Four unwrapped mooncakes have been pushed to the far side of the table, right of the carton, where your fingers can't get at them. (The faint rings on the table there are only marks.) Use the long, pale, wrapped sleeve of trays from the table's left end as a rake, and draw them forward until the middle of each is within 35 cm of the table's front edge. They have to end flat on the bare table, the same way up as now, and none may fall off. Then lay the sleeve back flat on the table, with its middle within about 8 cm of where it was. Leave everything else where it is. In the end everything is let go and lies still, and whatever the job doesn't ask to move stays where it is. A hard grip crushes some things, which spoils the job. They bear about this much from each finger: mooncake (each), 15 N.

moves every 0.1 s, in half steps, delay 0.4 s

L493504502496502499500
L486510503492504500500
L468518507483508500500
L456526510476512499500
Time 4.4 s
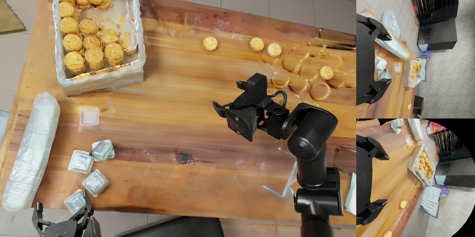C571 R569689333449559563577498564105e639687245 L454689254474528592596501527105e486719148

L442526511475512498500e394460523
L442528511473512499500e376442499
L434530508470510499500
L435532509472512498500
L438534512472512498500
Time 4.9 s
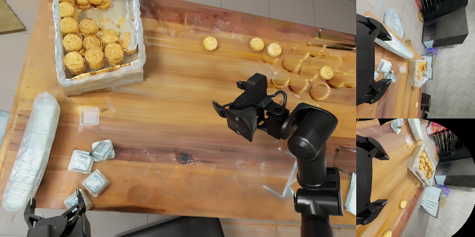C571 R569689333449559563577498564105e639687245 L448694256482540590598503519105e476715152

L446536512470514499500
L448534511469516498500
L445534511469514498500
L444534509472512498500e436398508
L452532509476510499500e451408511
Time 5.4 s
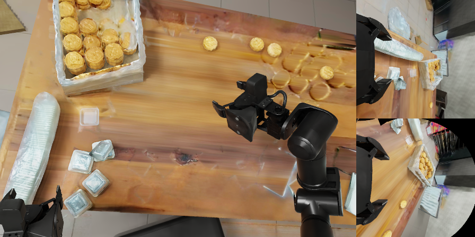C571 R569689333449559563577498564105e639687245 L434702259492561579600505506105e449698152

L460526503480506500500
L472522503483506500500
L475516503486506500500
L475514503489506500500
L480512503492504500500
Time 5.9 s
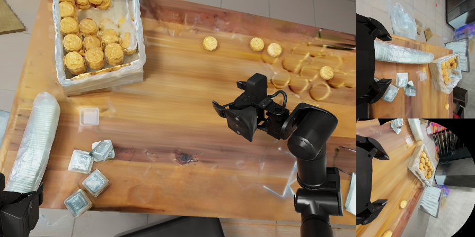C571 R569689333449559563577498564105e639687245 L422709261502578563600502493105e434676154

L483510500492502500500
L489506500494502500500e493474507
L489506503494502500500e494474509
L482508499492502500500
L484510502492504500500
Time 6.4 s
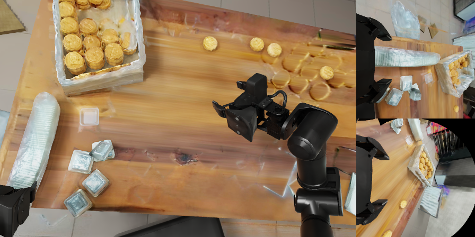C571 R569689333449559563577498564105e639687245 L417712262506584554599501488105e432669159

L493506502
L497502500
hold
hold
hold
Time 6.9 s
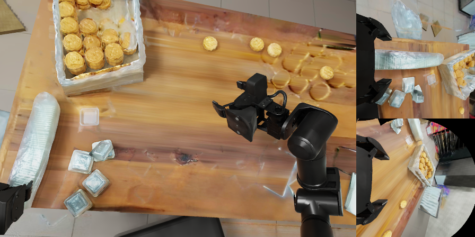C571 R569689333449559563577498564105e639687245 L415714262507587549599500485105e431664162

hold
L502510510
L505518521
L510530538500498500500
L509536551
L513542555
L511542552
L506542545
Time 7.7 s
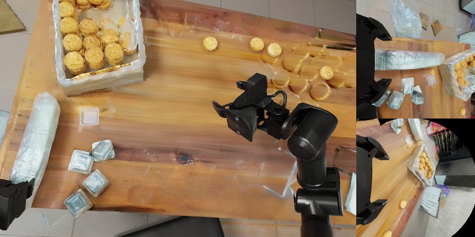C571 R569689333449559563577498564105e639687245 L415717267507587549599500486105e432666167

L506542540
L505544530
L503544523
L500536514
L502530510
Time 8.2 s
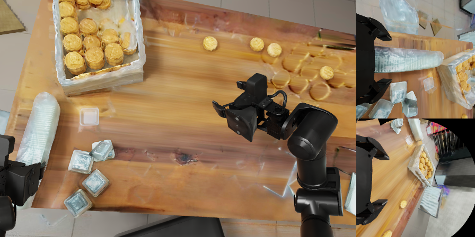C571 R569689333449559563577498564105e639687245 L418726278507587549599500486105e437669177

L501516504500498500460
L503508500500498500460
L503502500500500500460
L501500501500500500460
L500500500500500500460
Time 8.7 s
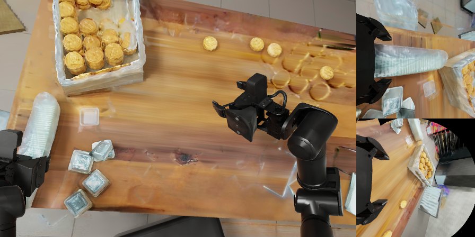C571 R569689333449559563577498564105e639687245 L418734283507587549599500486101e441671183

L500500500500500500460
L500502500500500500460
L500502500500500500460
hold
L500476500
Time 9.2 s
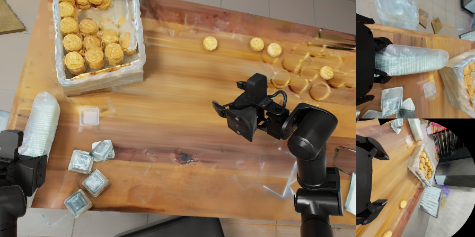C571 R569689333449559563577498564105e639687245 L419735283506587549599500487063e441672183

L500452500
L500416503
L500388511
L500394514506502500490
L500412511
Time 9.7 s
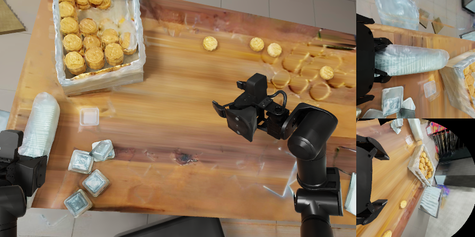C571 R569689333449559563577498564105e639687245 L419733282506588547599500487061e441670183

L500450506
L500474506
L501488504
L500488506
L500488506
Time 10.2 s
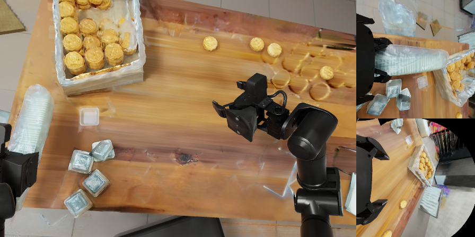C571 R569689333449559563577498564105e639687245 L419715283507587548599500487061e439663183

L500488506
L500490506
L500492503
L500494503
hold
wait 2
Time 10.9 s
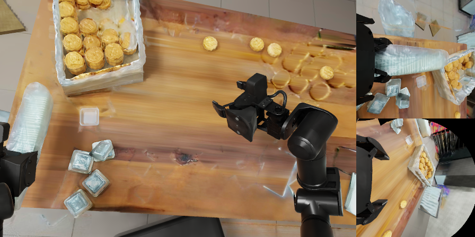C571 R569689333449559563577498564105e639687245 L419713283507587549599500487061e438662184

hold
R503502497 L508498500500502500490
R504502493500498500500 L518494498500506500490
R513504484500494500500e545480485 L538486498500512500490
R520506477500490500500e562472477 L552482495500518500490
R532516473500490497500 L565480496500522500490
R528518466499488499500 L565480496499522501490
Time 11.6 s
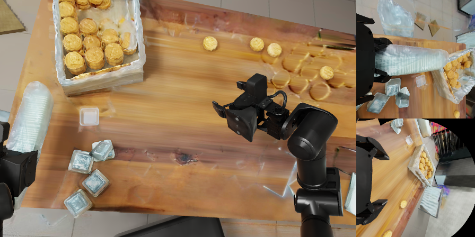C571 R569689333449559563576498564105e640686245 L420712283507587549599500486061e438662183

R529516464499490499500 L566486495499522501490
R531516466499490499500e557474458 L568492496500522500490
R531514466500488500500e556472457 L569498495500522500490
R533518466500488497500 L569502495499522501490
R532520464499488499500 L571504493499524501490
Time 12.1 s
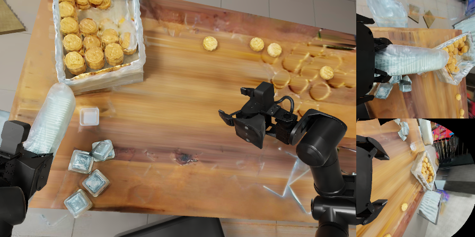C571 R574691327443558558570498571105e652682239 L433708283515587547595500470061e437661182

R532516464499488499500 L572504495500524500490e499490501
R532516464499490499500 L572500498500524500490e500490503
R531516466500490500500 L565502496500522503490
R529516464500488500500 L566502495500522503490
R531516463499488499500 L572502495500524500490
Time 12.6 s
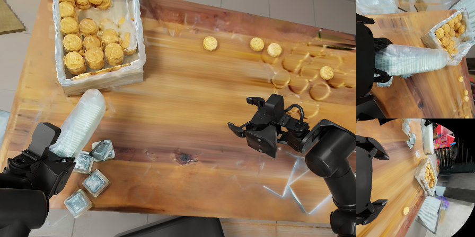C571 R581693317436558550561499580105e664677228 L453707282526587543587499450061e437660182

R529514464499490499500 L571502496500524500490
R531514466500490500500 L569502495500522500490
R529514464500488500500 L569502495500522500490
R529516464500488500500 L571502496500524500490
R529514464500490500500 L571502496500524503490
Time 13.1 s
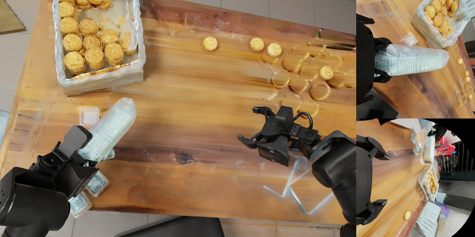C571 R588696308431558543552499586105e669677217 L469707281533587537575500434061e438659184

R531514466497490500500 L569502495500522503490
R531514466497488500500 L569502495500522500490
R529514467500488500500 L568502496500524500490
R531514466500490500500 L569504495499524501490
R531514466500490500500 L569502495499522501490
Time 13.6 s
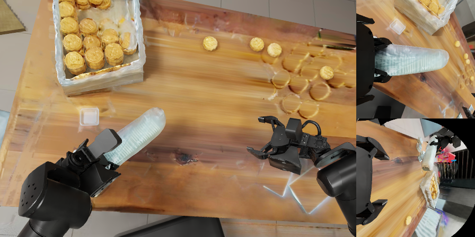C571 R594699299426558535542499591105e672678207 L487707280539587530561500421061e441659189

R531512466500490500500 L569502495500522500490
R531514466500490500500 L566502495501522501490
R531514466500488500500 L566504495500522500490
R531514466497488500500 L569504495500522500490
R531514468497490500500 L568504496499522501490
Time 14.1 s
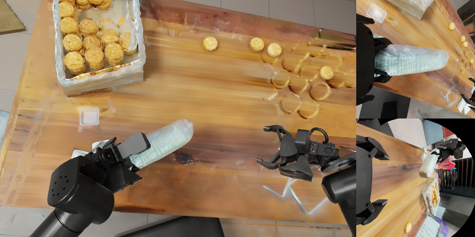C571 R601702291423558526532499595105e673678198 L504706279545587522544500410061e446658195

R531512468500490500500 L566504495499522501490
R531512466500490500500 L565506496500522500490
R531514466500490500500 L562510496500522500490
R532514467500488500500 L562518496499520501490
R532514467499488499500 L561526495499520501490
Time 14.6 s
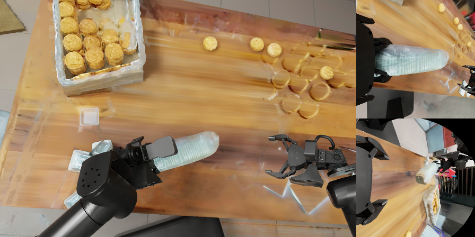C571 R607704283420557518522500598105e674678191 L520706277548587513527500404061e452657202

R525514471499492499500 L558532495500520500490
R518516476499492501500 L557536496500518500490
R505520483 L555540495499518501490
R497524489500498500500 L554542494499518501490
R484526493 L538552495497512500490
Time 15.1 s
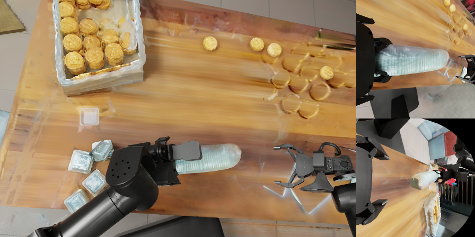C571 R614707274419558509511500599105e673677185 L536709277550587504507501400061e460657208

R477528497 L523560497497506500490
R473528499 L507568498
R472528500 L503570497
R472526500 L500562497
R472526500 L501552496
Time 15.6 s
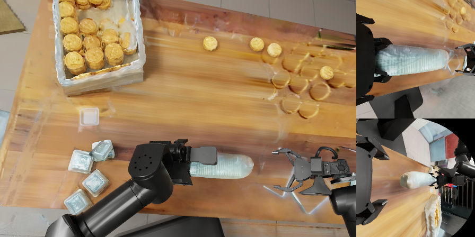C571 R614712271418557507508500600105e673678183 L548719276550587497493501400061e469661213

R472526500 L503534497
R472528500 L503524497
R472528500 L501512499500500500540
R473528502 L503508497500500500540
R470526502 L500502497500500500539
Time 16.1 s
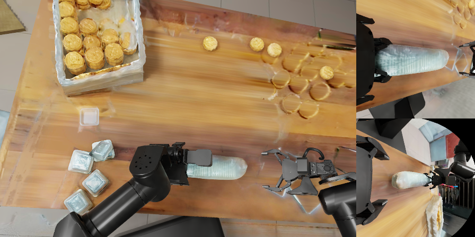C571 R607719272418557507508500600105e672680185 L549733276550587497493500400060e471667212

R469524500 L496502496499500501520
R466524500 L480478497499498501506
R465524502 L466456498
R476514502 L475466500
R477512500 L476468499
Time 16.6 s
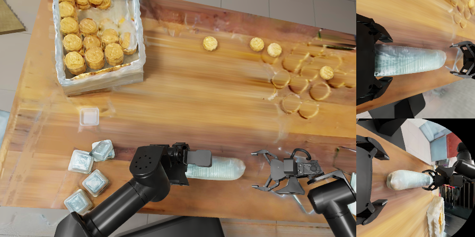C571 R601725272418557507508499600105e671682187 L549733276550587497492501400100e471668212

R473516502 L466462495e479488490
R476514499 L467466502499496501500e480492492
R475514500 L463472506499488501500
R472518503 L455476506497484500500
R476514502 L461482509497486500500
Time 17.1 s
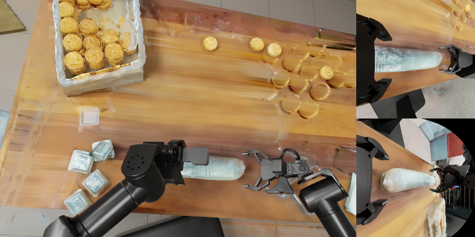C571 R594730273418557507508500600105e670684190 L543723277550587497493501400104e467663211

R483510500 L469490506499488501500
R486508503 L470492505499488501500
R487510502 L468492507499486501500
R490508502 L476496505497490500500
R492506500 L480498500497492500500
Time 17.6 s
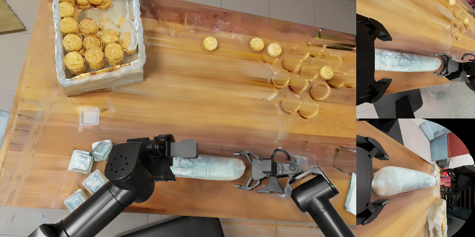C571 R588733273418557507508500600105e669686193 L534714279550587502502501400104e461660208

R494504500 L482500502497492500500
R496504501 L484502502499494501500
R496504501 L486504500499494501500
R496504501 L486504500499494501500
R497504500 L486502500497494500500
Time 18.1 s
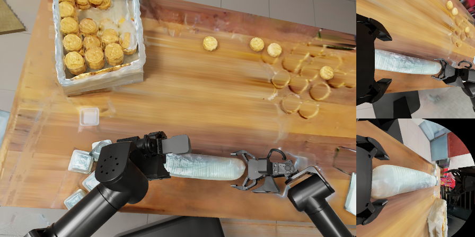C571 R586735273418557506508500600105e668687194 L528710281550587506510501401104e458659207

L490504499
L494508497
L496512496
L496512496
L497510497
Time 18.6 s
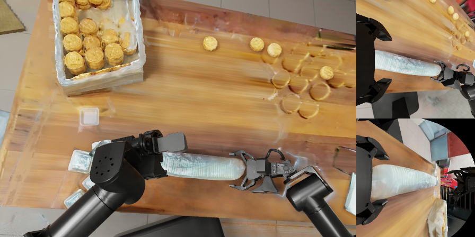C571 R585735273418557506508500600105e668687194 L525708282549587508514501401104e457658206

L499506499
hold
hold
hold
hold
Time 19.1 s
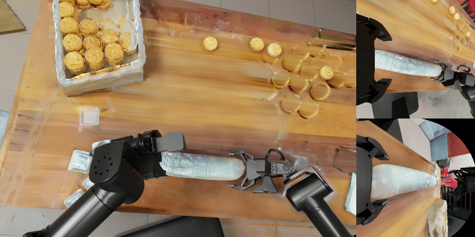C571 R585736273418557506508500600105e668687194 L524709282549587508515500401104e457658206

hold
R499500501500500500460
R499500501500500500460
R500498500500498500460
R500500500500500500460
R500502497497500500460
R500502497497500500460
R500502497499500499460
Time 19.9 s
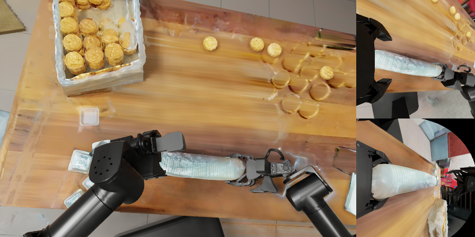C571 R585735273418557506507499600074e668687195 L524710282549587508515500401104e457658206

R500502497500500500460
R500504497500500500460
R510498498500504500490
R520490497497508500490
R542480499499516499490
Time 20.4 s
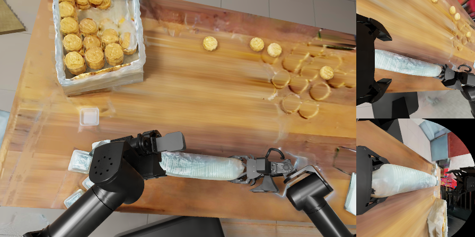C571 R585735273418557506507500600061e668687195 L524710282549587508515500401104e457658206

R558468503503522500490
R568468508504526501490
R569474506503526503490
R569480506501526501490
R571484508503526500490
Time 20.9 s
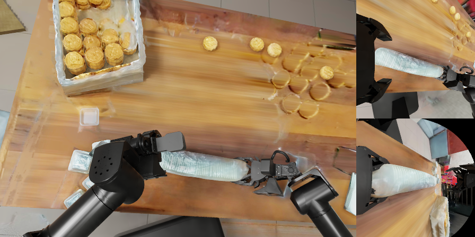C571 R590734272419558511515501599060e669686190 L524710282549587508515500401104e457658206

R572486509504526501490
R574488508504526501490
R574488508503528500490
R572486509503528500490
R571486508503526500490
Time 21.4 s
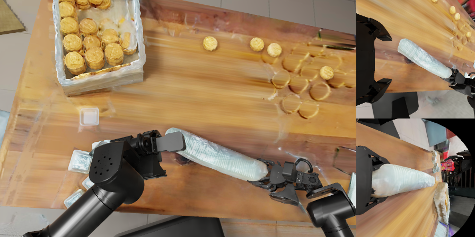C571 R607731273424558529536501593061e668684175 L524710282549587508515500401104e457658206

R572486506504526501490
R575486506504528501490
R575488506503528500490
R574488505504528499490
R574486505504528499490
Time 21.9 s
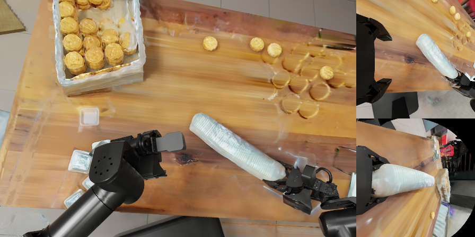C571 R625731274432558545557501582061e664683165 L524710282549587508515500401104e457658206

R575486503503528500490
R576486502503526500490
R575488500503528500490
R575488500504528499490
R575488500504528499490
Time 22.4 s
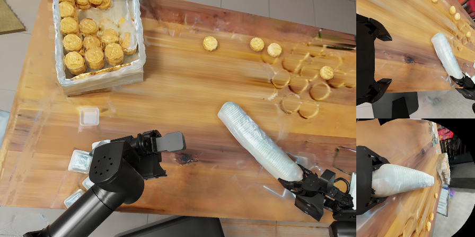C571 R644730274447558561576501565061e660683157 L524710282549587508515500401104e457658206

R575488500503528500490
R576488502504528499490e500492492
R576486502504528499490e501490493
R578488500504526499490
R576488502504526499490
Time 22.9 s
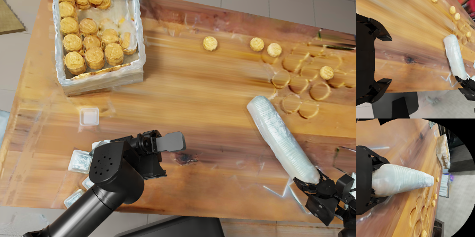C571 R661730273461559571588501547062e657683153 L524710282549587508515500401104e457658206

R578490506503528500490
R576488507503526500490e507498507
R577486513503526497490e511498511
R577486513503524497490
R575486517504524499490
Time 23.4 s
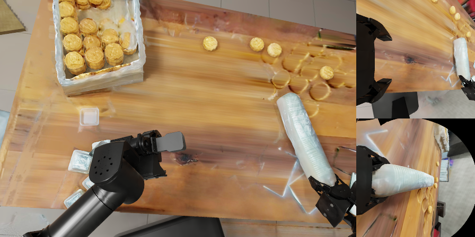C571 R680730272480558579597501523061e657683152 L524710282549587508515500401104e457658206

R575486523504524499490
R573486529504522499490
R570484534504520499490
R567484540504520499490
R566484544504518499490
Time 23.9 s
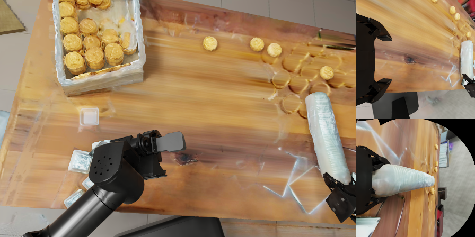C571 R696730274496559581600501504061e658684156 L524710282549587508515500401104e457658206

R560484550504514499490
R559484554504512499490
R553484560504512499490
R547488563504510499490
R540488567504506499490
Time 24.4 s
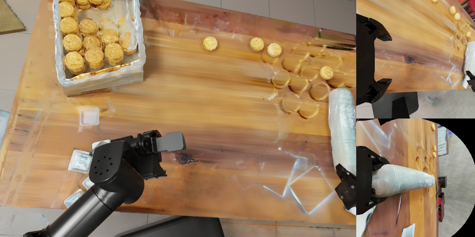C571 R712730281510559580599501487060e662687166 L524710282549587508515500401104e457658206

R538488570504504499490
R532488573
R529488576
R525488577
R521486579
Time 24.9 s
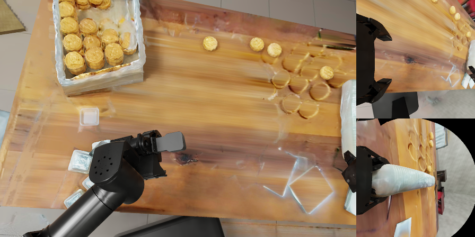C571 R724731294517559579598501479061e667687182 L524710282549587508515500401104e457658206

R515486576
R512486571
R508486555
R505484547504496499490
R503484542504496499490
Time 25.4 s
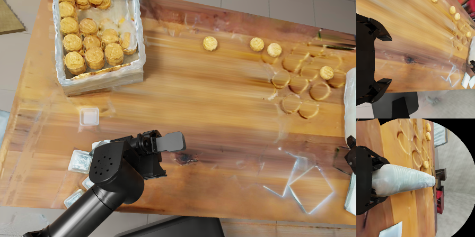C571 R732731312518559579598500478061e670682201 L524710282549587508515500401104e457658206

R502484541504496499490
R502484535
R500482531
R500482525
R500482525
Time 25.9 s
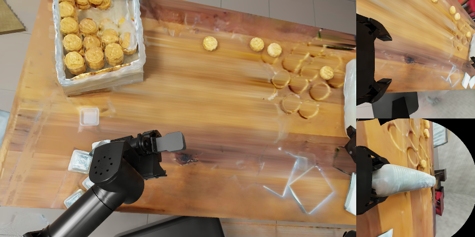C571 R733732320517559579598500479061e670679213 L524710282549587508515500401104e457658206

R500482525
R502482527506498500490
R500482523506496500490
R499482518
R499482513
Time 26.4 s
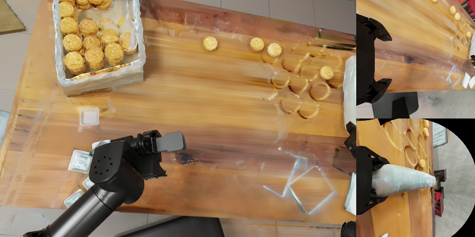C571 R734732324516559579598500480061e668676220 L524710282549587508515500401104e457658206

R500482511
R499482510
R499482510
R499484510
R500492506
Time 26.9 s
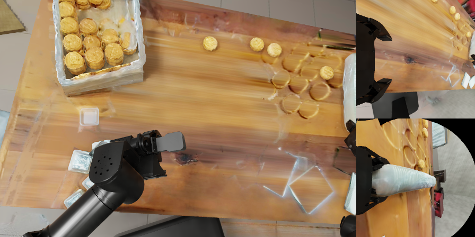C571 R734732326515559579598500481060e667675224 L524710282549587508515500401104e457658206

R500492506
R500496503
hold
hold
hold
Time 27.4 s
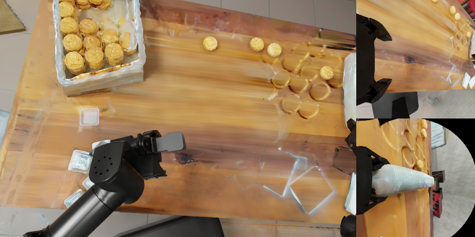C571 R734730327515558580598500482060e667674224 L524710282549587508515500401104e457658206

R494500500
R487500502500496500490
R473502502500488500490
R462504499500484500490
R455506498500482500490
R452506495499482501490
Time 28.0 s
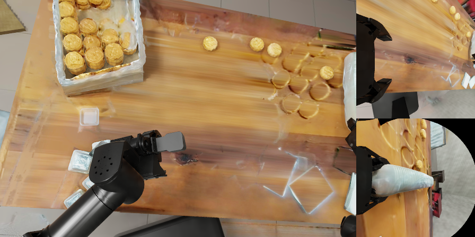C571 R733729327515557581598500482060e668675223 L524710282549587508515500401104e457658206

R449506492497480500490
R445506488497478500490
R442506482499476501490
R439508477499474501490
R436506471499474499490
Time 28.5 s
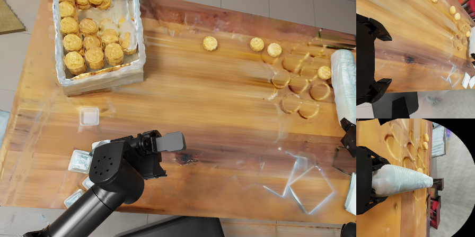C571 R723729328503557582600500496060e669677218 L524710282549587508515500401104e457658206

R435506470499472499490
R436506465500470500490
R439506463499472499490
R443506458497472500490
R441504457497470500490
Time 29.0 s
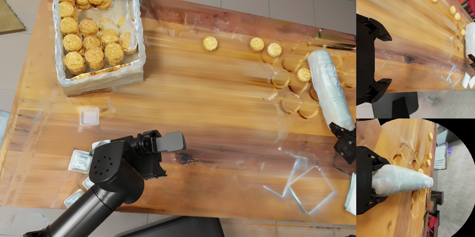C571 R706729324483557580598500521060e671679209 L524710282549587508515500401104e457658206

R441506457499470499490
R443506455499472499490
R443506455499470501490
R443506455500470500490
R443506455499470499490
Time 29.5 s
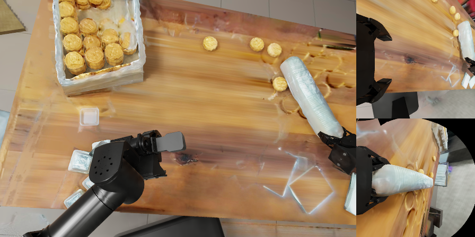C571 R691729316464557574590500544060e672679201 L524710282549587508515500401104e457658206

R440508456497470500490
R441506457497470500490
R441508457497472500490
R440508456499472499490
R441508454499472499490
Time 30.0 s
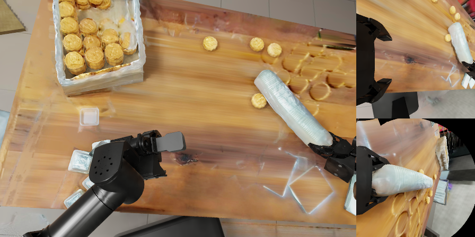C571 R676729306446557562575500566061e673679195 L524710282549587508515500401104e457658206

R441508451497472500490
R444508451497472500490
R444508448497472500490
R447508448497474500490
R450508443497474500490
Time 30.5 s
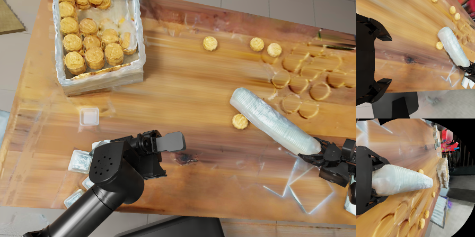C571 R661729297432557546555499583060e673678192 L524710282549587508515500401104e457658206

R453508440497472500490
R457508438497472500490
R460508438497474500490
R465508438497476500490
R472508440497476500490
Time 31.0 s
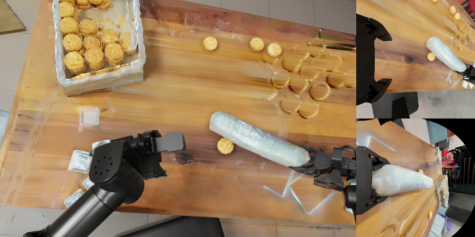C571 R647729285423557528533499594060e673677189 L524710282549587508515500401104e457658206

R488508455497486500490
R501508470
R524508498497514500490
R543506519497526500490
R560504539499538499490
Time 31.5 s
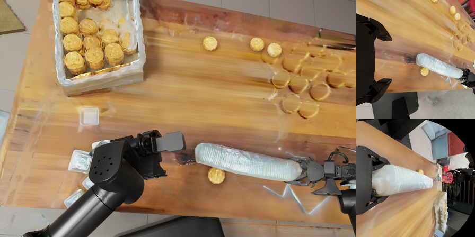C571 R638729271419557510511499599060e674677185 L524710282549587508515500401104e457658206

R564502546500540500490
R564500546500540500490
R563500544499540501490
R563500544499542501490
R563500544500542500490
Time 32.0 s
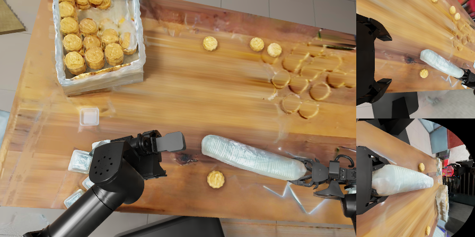C571 R645730275421557522526500597060e673677182 L524710282549587508515500401104e457658206

R564500543500540500490
R566500542500540500490
R567500540500540500490
R567500540499540501490
R567502540499540501490
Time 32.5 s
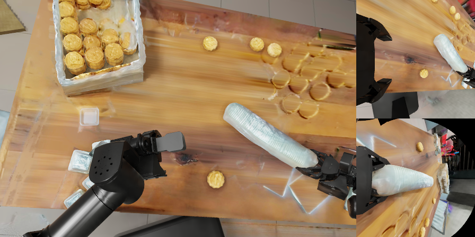C571 R659729286432557546556500583060e672678181 L524710282549587508515500401104e457658206

R567502540500540500490
R563500542500540500490
R560500544500538500490
R554500550500536500490
R549500556500536500490e489524537
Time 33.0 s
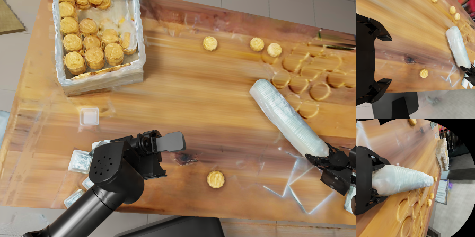C571 R674729297451557566580500560060e671680183 L524710282549587508515500401104e457658206

R538500562500534500490e488524544
R528500566500530500490
R515500568500526503490
R507500568500524503490
R498500571500520500490
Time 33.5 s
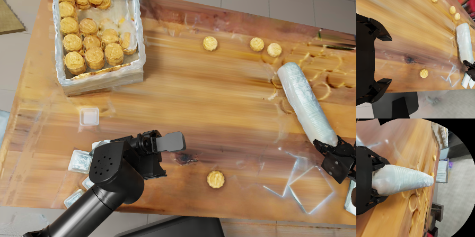C571 R687729310475557578595500531060e670684189 L524710282549587508515500401104e457658206

R492500574500516500490
R488502569499514501490
R484502571499512501490
R481502571500512500490
R480502567501512501490
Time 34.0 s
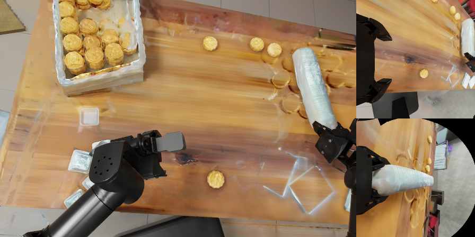C571 R690729327492557581599500510061e667687203 L524710282549587508515500401104e457658206

R477502567501510501490
R475502571499510501490
R474500570500508500490
R474498570500508500490
R474500567500508500490
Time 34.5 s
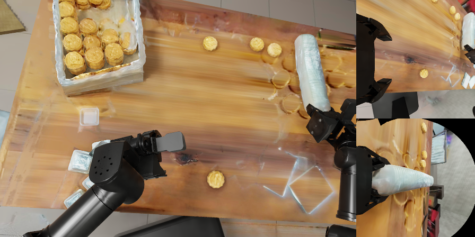C571 R686730345501557582600500499061e662686220 L524710282549587508515500401104e457658206

R477498561500508500490
R481498546
R482498536500504500490
R485500530
R485502527500502500490
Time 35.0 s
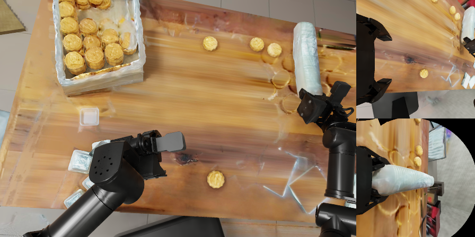C571 R681730361507557582600500492061e654684235 L524710282549587508515500401104e457658206

R489502523499502501490
R489502520
R489502514500502500490
R490504513
R490504513
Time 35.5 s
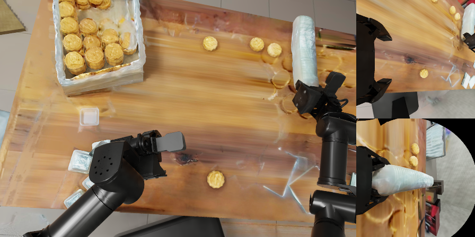C571 R679729368509557581599500489060e648681243 L524710282549587507515500401104e457658206

R490504516499502501490
R490504510
R492502506
R494504500
R494504500
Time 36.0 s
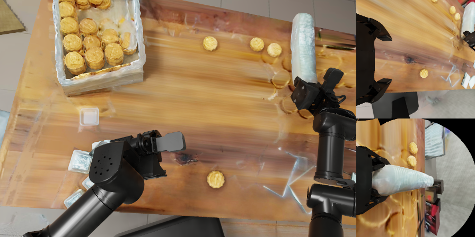C571 R678729371510557581599500488060e645678248 L524710282549587507515500401104e457658206

R494506500
R494506500
R496504499
R499504499
R499504499
R499504499
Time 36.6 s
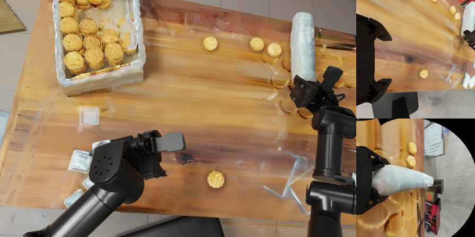C571 R677729373511557581599500487060e643677249 L524710282549587507515500401104e457658206

hold
hold
hold
hold
R494502500500498500490
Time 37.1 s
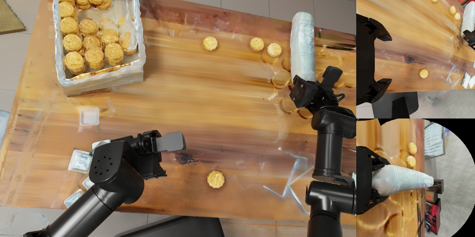C571 R677729372510557581599500487060e643677249 L524710282549587507515500401104e457658206

R490502502500494500490
R477502503500488500490
R470500505501482499490
R466498506501480499490
R466496506501480499490
R466494506503480500490
R460492506503478500490
R458492506501478499490
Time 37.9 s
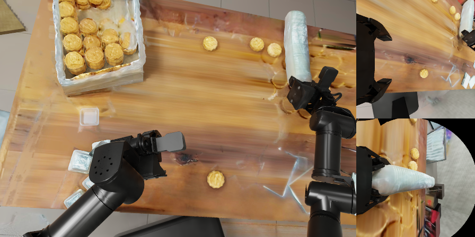C571 R671731373502558581600500497060e643677249 L524710282549587507515500401104e457658206

R452490506503478500490
R448490505503476500490
R441492504503472500490
R436492502501472501490
R435492501501472501490
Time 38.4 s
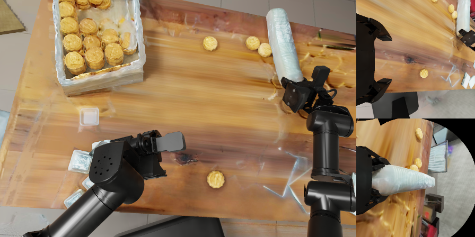C571 R660732373486558580598500517060e642677250 L524710282549587507515500401104e457658206

R438492498503472500490
R438492495503472500490
R439492491503472500490
R440492487503470500490
R443494481501470501490
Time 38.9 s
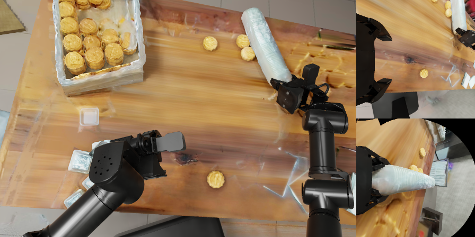C571 R647731372468558575592500539060e640677251 L524710282549587507515500401104e457658206

R449494475500470500490
R456494468501470499490
R457494461503470500490
R461496454501470501490
R464496451501470501490
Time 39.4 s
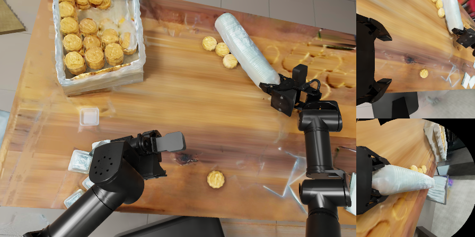C571 R632731368450558565579501561060e639677251 L524710282549587507515500401104e457658206

R467496448503472500490
R470496445501474499490
R468496441500472500490
R468496441501472501490
R467498440501474501490
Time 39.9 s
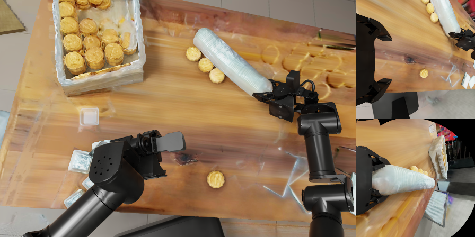C571 R621731356434558548559500580060e644680246 L524710282549587507515500401104e457658206

R468496438500474500490e534494474
R467496437500474500490e532492476
R467498437500474500490
R464500437500474500490
R464498437501474501490
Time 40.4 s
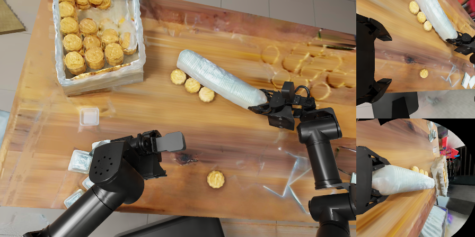C571 R612731341425557532540501592060e651682239 L524710282549587507515500401104e457658206

R465494438501476501490
R465494438500476500490
R465494438500476500490
R465494438501476501490
R464494437501476501490
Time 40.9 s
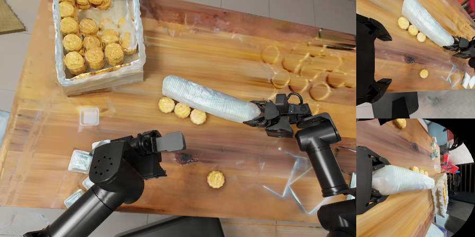C571 R605731327420558517521500598060e656681235 L524710282549587507515500401104e457658206

R465494438501476501490
R465494438499478501490
R464494440499478501490
R478496462500486500490
R480496466501488501490
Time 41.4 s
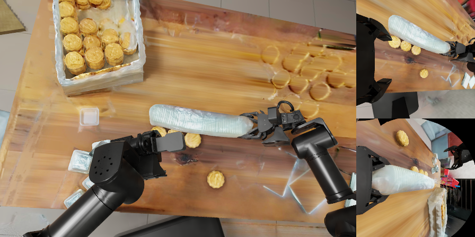C571 R596731312418558501501500600060e660680231 L524710282549587507515500401104e457658206

R481498465500488500490
R478496462500486500490
R483496469500488500490
R487498476501492501490
R488498478501492501490
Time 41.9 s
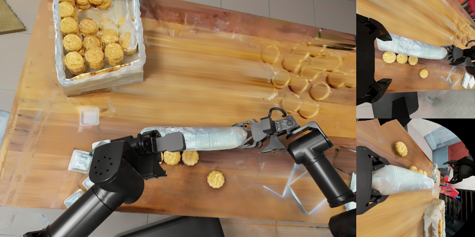C571 R589730301419558490487500599060e662679229 L524710282549587507515500401104e457658206

R490498482500494500490
R493496485500494500490
R494498489
R496498487499496501490
R494498486499494501490
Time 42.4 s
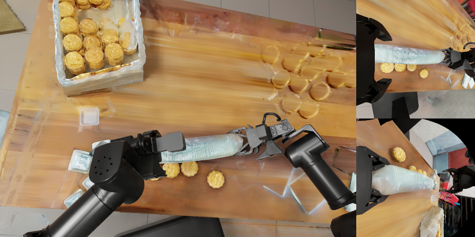C571 R585730294420558483479500598060e663679227 L524710282549587507515500401104e457658206

R494498486
R494498492
R497498497
hold
hold
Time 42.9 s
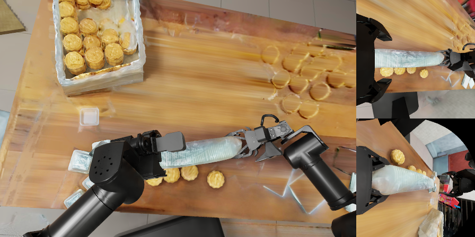C571 R584730292421557480476501597060e663679227 L524710282549587507515500401104e457658206

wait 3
R500504500 L508510500
R500510500 L517518500
R500514500500500500530 L530532501
R500518500501500499530 L535540504
R509506503501500499540 L541546504500498500500
R521496507499502499524 L538546504
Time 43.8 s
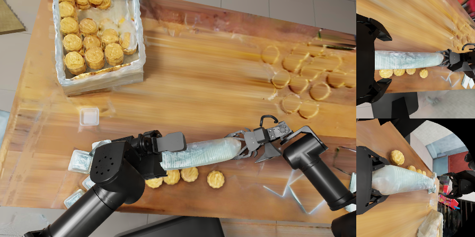C571 R584730291420557480475500597060e663679227 L525710282549587507515500401104e458659206

R540478511499502499513 L540544502
R553466515 L538544504
R553454518 L533544504
R548450516 L525542502
R545448514 L520540503
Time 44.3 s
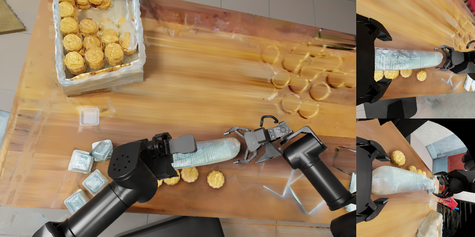C571 R586729291420556479474500597104e664678227 L536721283549587508516500401104e465665209

R545448511 L517540503
R538458509 L511534503
R528470508 L509526503
R517488505 L503512503500498500460
R510500504 L501504501500498500460
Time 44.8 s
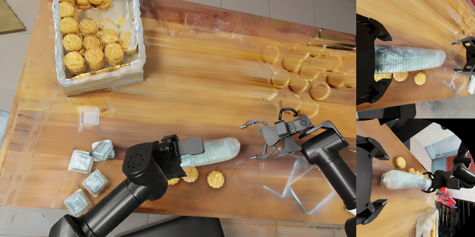C571 R597716294420556479475500597105e668669227 L543731284549587508516500401104e470669211

R504504501 L499500501500500500460
R504504501 L500500500500500500460
R504504501 L501500499500500500460
R503504503 L500502500500500500460
R503504503 L500502500500500500460
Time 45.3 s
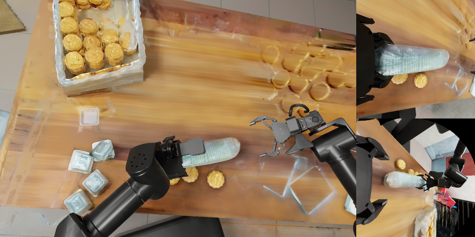C571 R600711295420557479475500597105e670665227 L544734284549587508517500401065e472671211

L500502500500500500460
L500502500500500500460
L500476500
L501452499
L501430501
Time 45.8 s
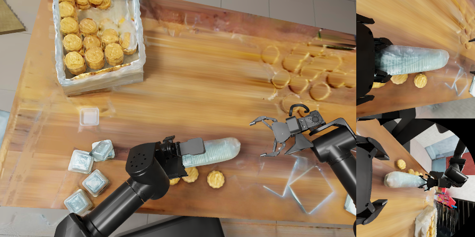C571 R601712295420557480475500597105e670665227 L544734284549587508517500401061e472671211

L504424507
L504434507
L503446506
L501462504
L501466504
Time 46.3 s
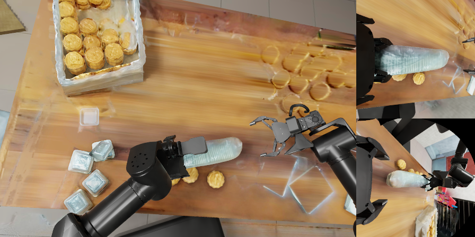C571 R601712295421557480475500597105e670665227 L544727283549587507517499401060e471668212

L501468504
L501466504
L501468504
L503472503
L503472503
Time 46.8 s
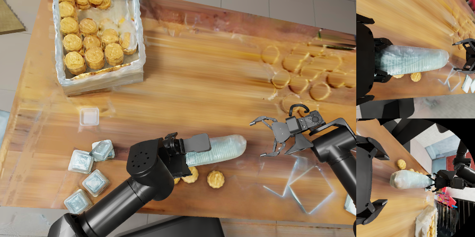C571 R601712295420557480475500597105e670665227 L544718283549587508517499401060e470663213

L503472503
L504474504e497478503
L503482506e497482503
L499488507
L499492504
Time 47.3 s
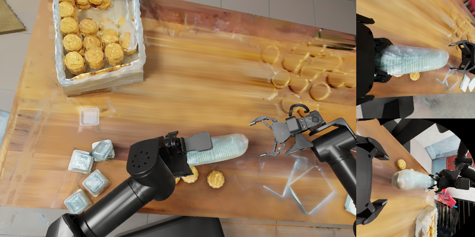C571 R601712295420557480475500597105e670665227 L544714283549587508517499401060e470661213

L499490504
L500490506
L501490504
L501492501
L501496501
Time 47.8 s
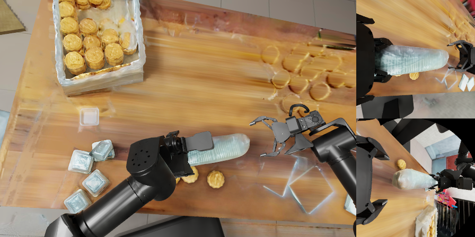C571 R601712295420557480475500597105e670665227 L544713283549587507517499401060e470659214

hold
hold
hold
L492496500500498500490
L483492500500494500490
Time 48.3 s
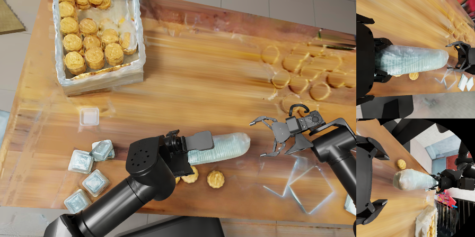C571 R601712295420557480475500597105e670665227 L544712284549587508517500401060e468659213

L462486499500488500490
L448480499500486500490
L438478501501482501490
L436476502501482501490
L436482499500482500490
L434490499500480500490
L432498498500480500490
L433500497500482500490
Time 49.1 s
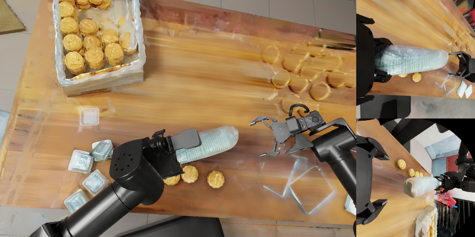C571 R601712295420557480475500597105e670665227 L532708284547587514528500404060e463658210

L434500499500480500490
L434500499500480500490
L432502498500480500490
L432502498500480500490
L432502498500480500490
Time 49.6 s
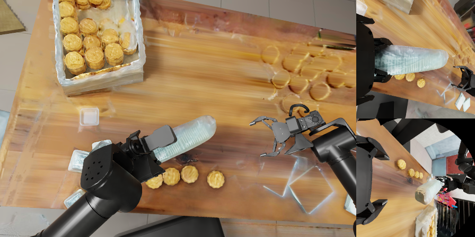C571 R601712295420557480475500597105e670665227 L515706284544587522544500410060e454658203

L432502498500480500490
L431502499500480500490
L431500499500480500490
L431500499500480500490
L428502500500480500490
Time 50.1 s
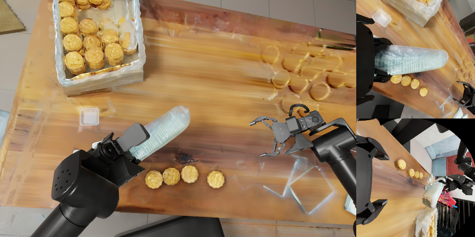C571 R601712295420557480475500597105e670665227 L498706284540587529559500420060e448659197

L429504498500480500490
L429504498500480500490
L429502498500480500490
L428502500500478500490
L428502500500478500490e486488480
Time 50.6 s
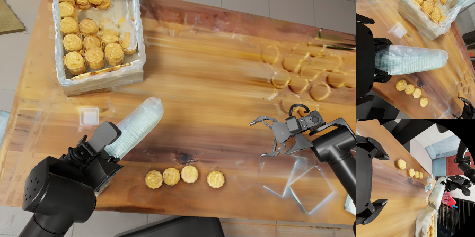C571 R601712295420557480475500597105e670665227 L481706284534587536572500431060e443660191

L428502500499480499490e484486482
L425500500500480500490
L425500500500480500490
L426500498500478500490
L426502498499478501490
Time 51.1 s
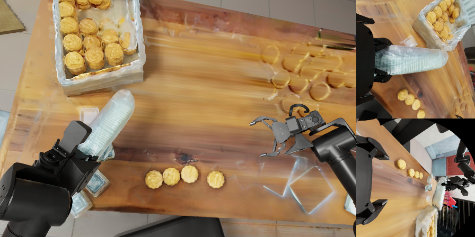C571 R601712295420557480475500597105e670665227 L462706284527587542584500446060e439660186

L426502498499480501490
L426504498500480500490
L426510498501480501490
L431520499501480501490
L435532498499480501490
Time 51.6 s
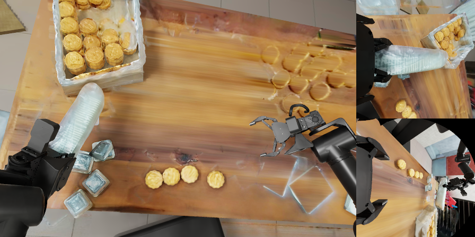C571 R601712295420557480475500597105e670665227 L445706283520587545592499461060e438659183

L433534497499480501490e499500499
L438536498500482500490e499500499
L439538497500484500490
L453548496499488501490
L470558496497492500490
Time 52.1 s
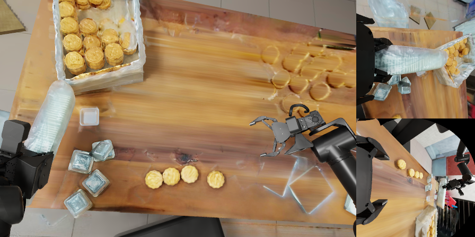C571 R601712295420557480475500597105e670665227 L430710284512587548597500476060e437660182

L490540499
L496536496
L499536499
L500542497
L497530497
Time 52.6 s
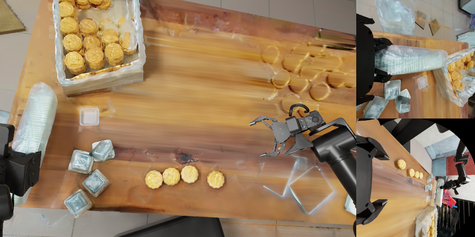C571 R601712295420557480475500597105e670665227 L419720283507587549599499486060e438662182

L496524499
L497522500
L500522497
L499520496
L497518497
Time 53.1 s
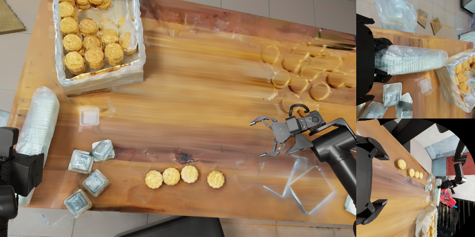C571 R601712295420557480475500597105e670665227 L419727283507587549599499487060e439665182

L496518499
L499518499
L500512497
L500508497
L500506497
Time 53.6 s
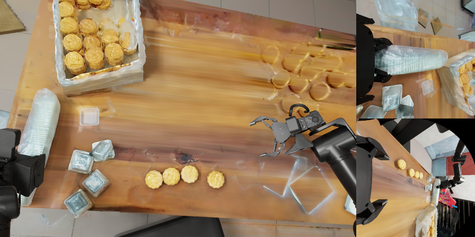C571 R601712295420557480475500597105e670665227 L419731283507587549599499487060e439667182

L500506497
L500506497
L499506496
L499506496
L500506497
L500504497
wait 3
L499500499500500500540
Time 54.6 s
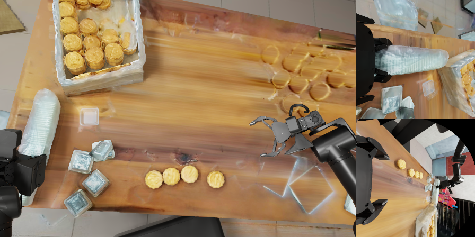C571 R601712295420557480475500597105e670665227 L419733283507587549599500487060e440668183

L500500500500500500540
L500500500500500500540
L500500500500500500520
L500500500500500500507
hold
hold
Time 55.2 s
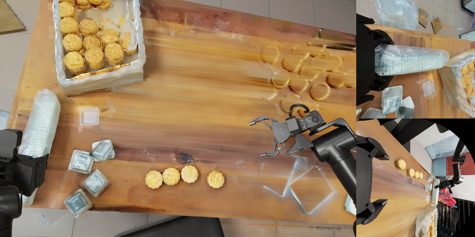C571 R601712295420557480475500597105e670665227 L419733283507587549599500487090e440668182

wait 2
L499484496
L497468489
L497442483
L500426477
L498412479
L498410479
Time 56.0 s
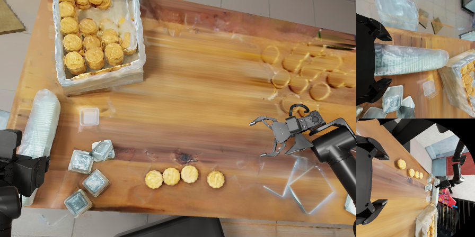C571 R601712295420557480475500597105e670665227 L418732282507587549599500487104e439667182

L500406480
L500404480
L500422483
L501442487
L501474493
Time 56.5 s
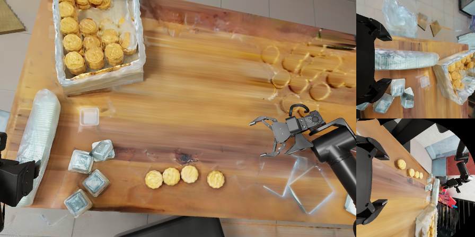C571 R601712295420557480475500597105e670665227 L417713277506587549599500487104e434660177

L501492499
L503504497
hold
hold
hold
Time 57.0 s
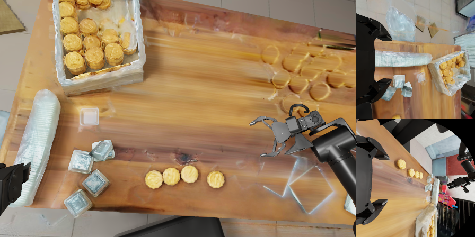C571 R601712295420557480475500597105e670665227 L417698274507587550599500487104e432653175

hold
hold
hold
hold
hold
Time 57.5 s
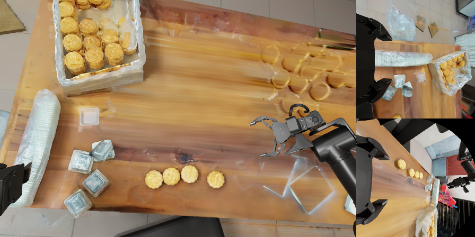C571 R601712295420557480475500597105e670665227 L417698273507587549599500486104e432653175

hold
hold
hold
hold
hold
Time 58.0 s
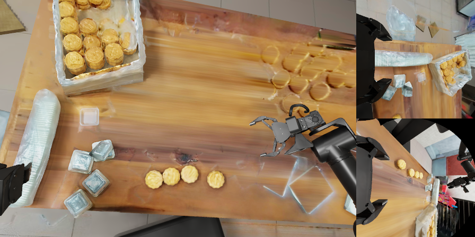C571 R601712295420557480475500597105e670665227 L417698273507587549599500486104e432653175

hold
hold
hold
hold
hold
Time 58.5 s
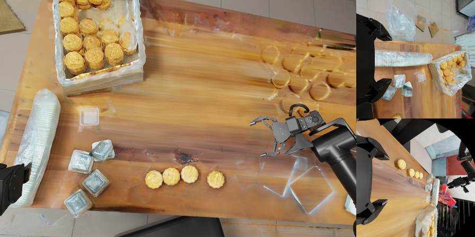C571 R601712295420557480475500597105e670665227 L417698273507587549599500486104e432653175

done
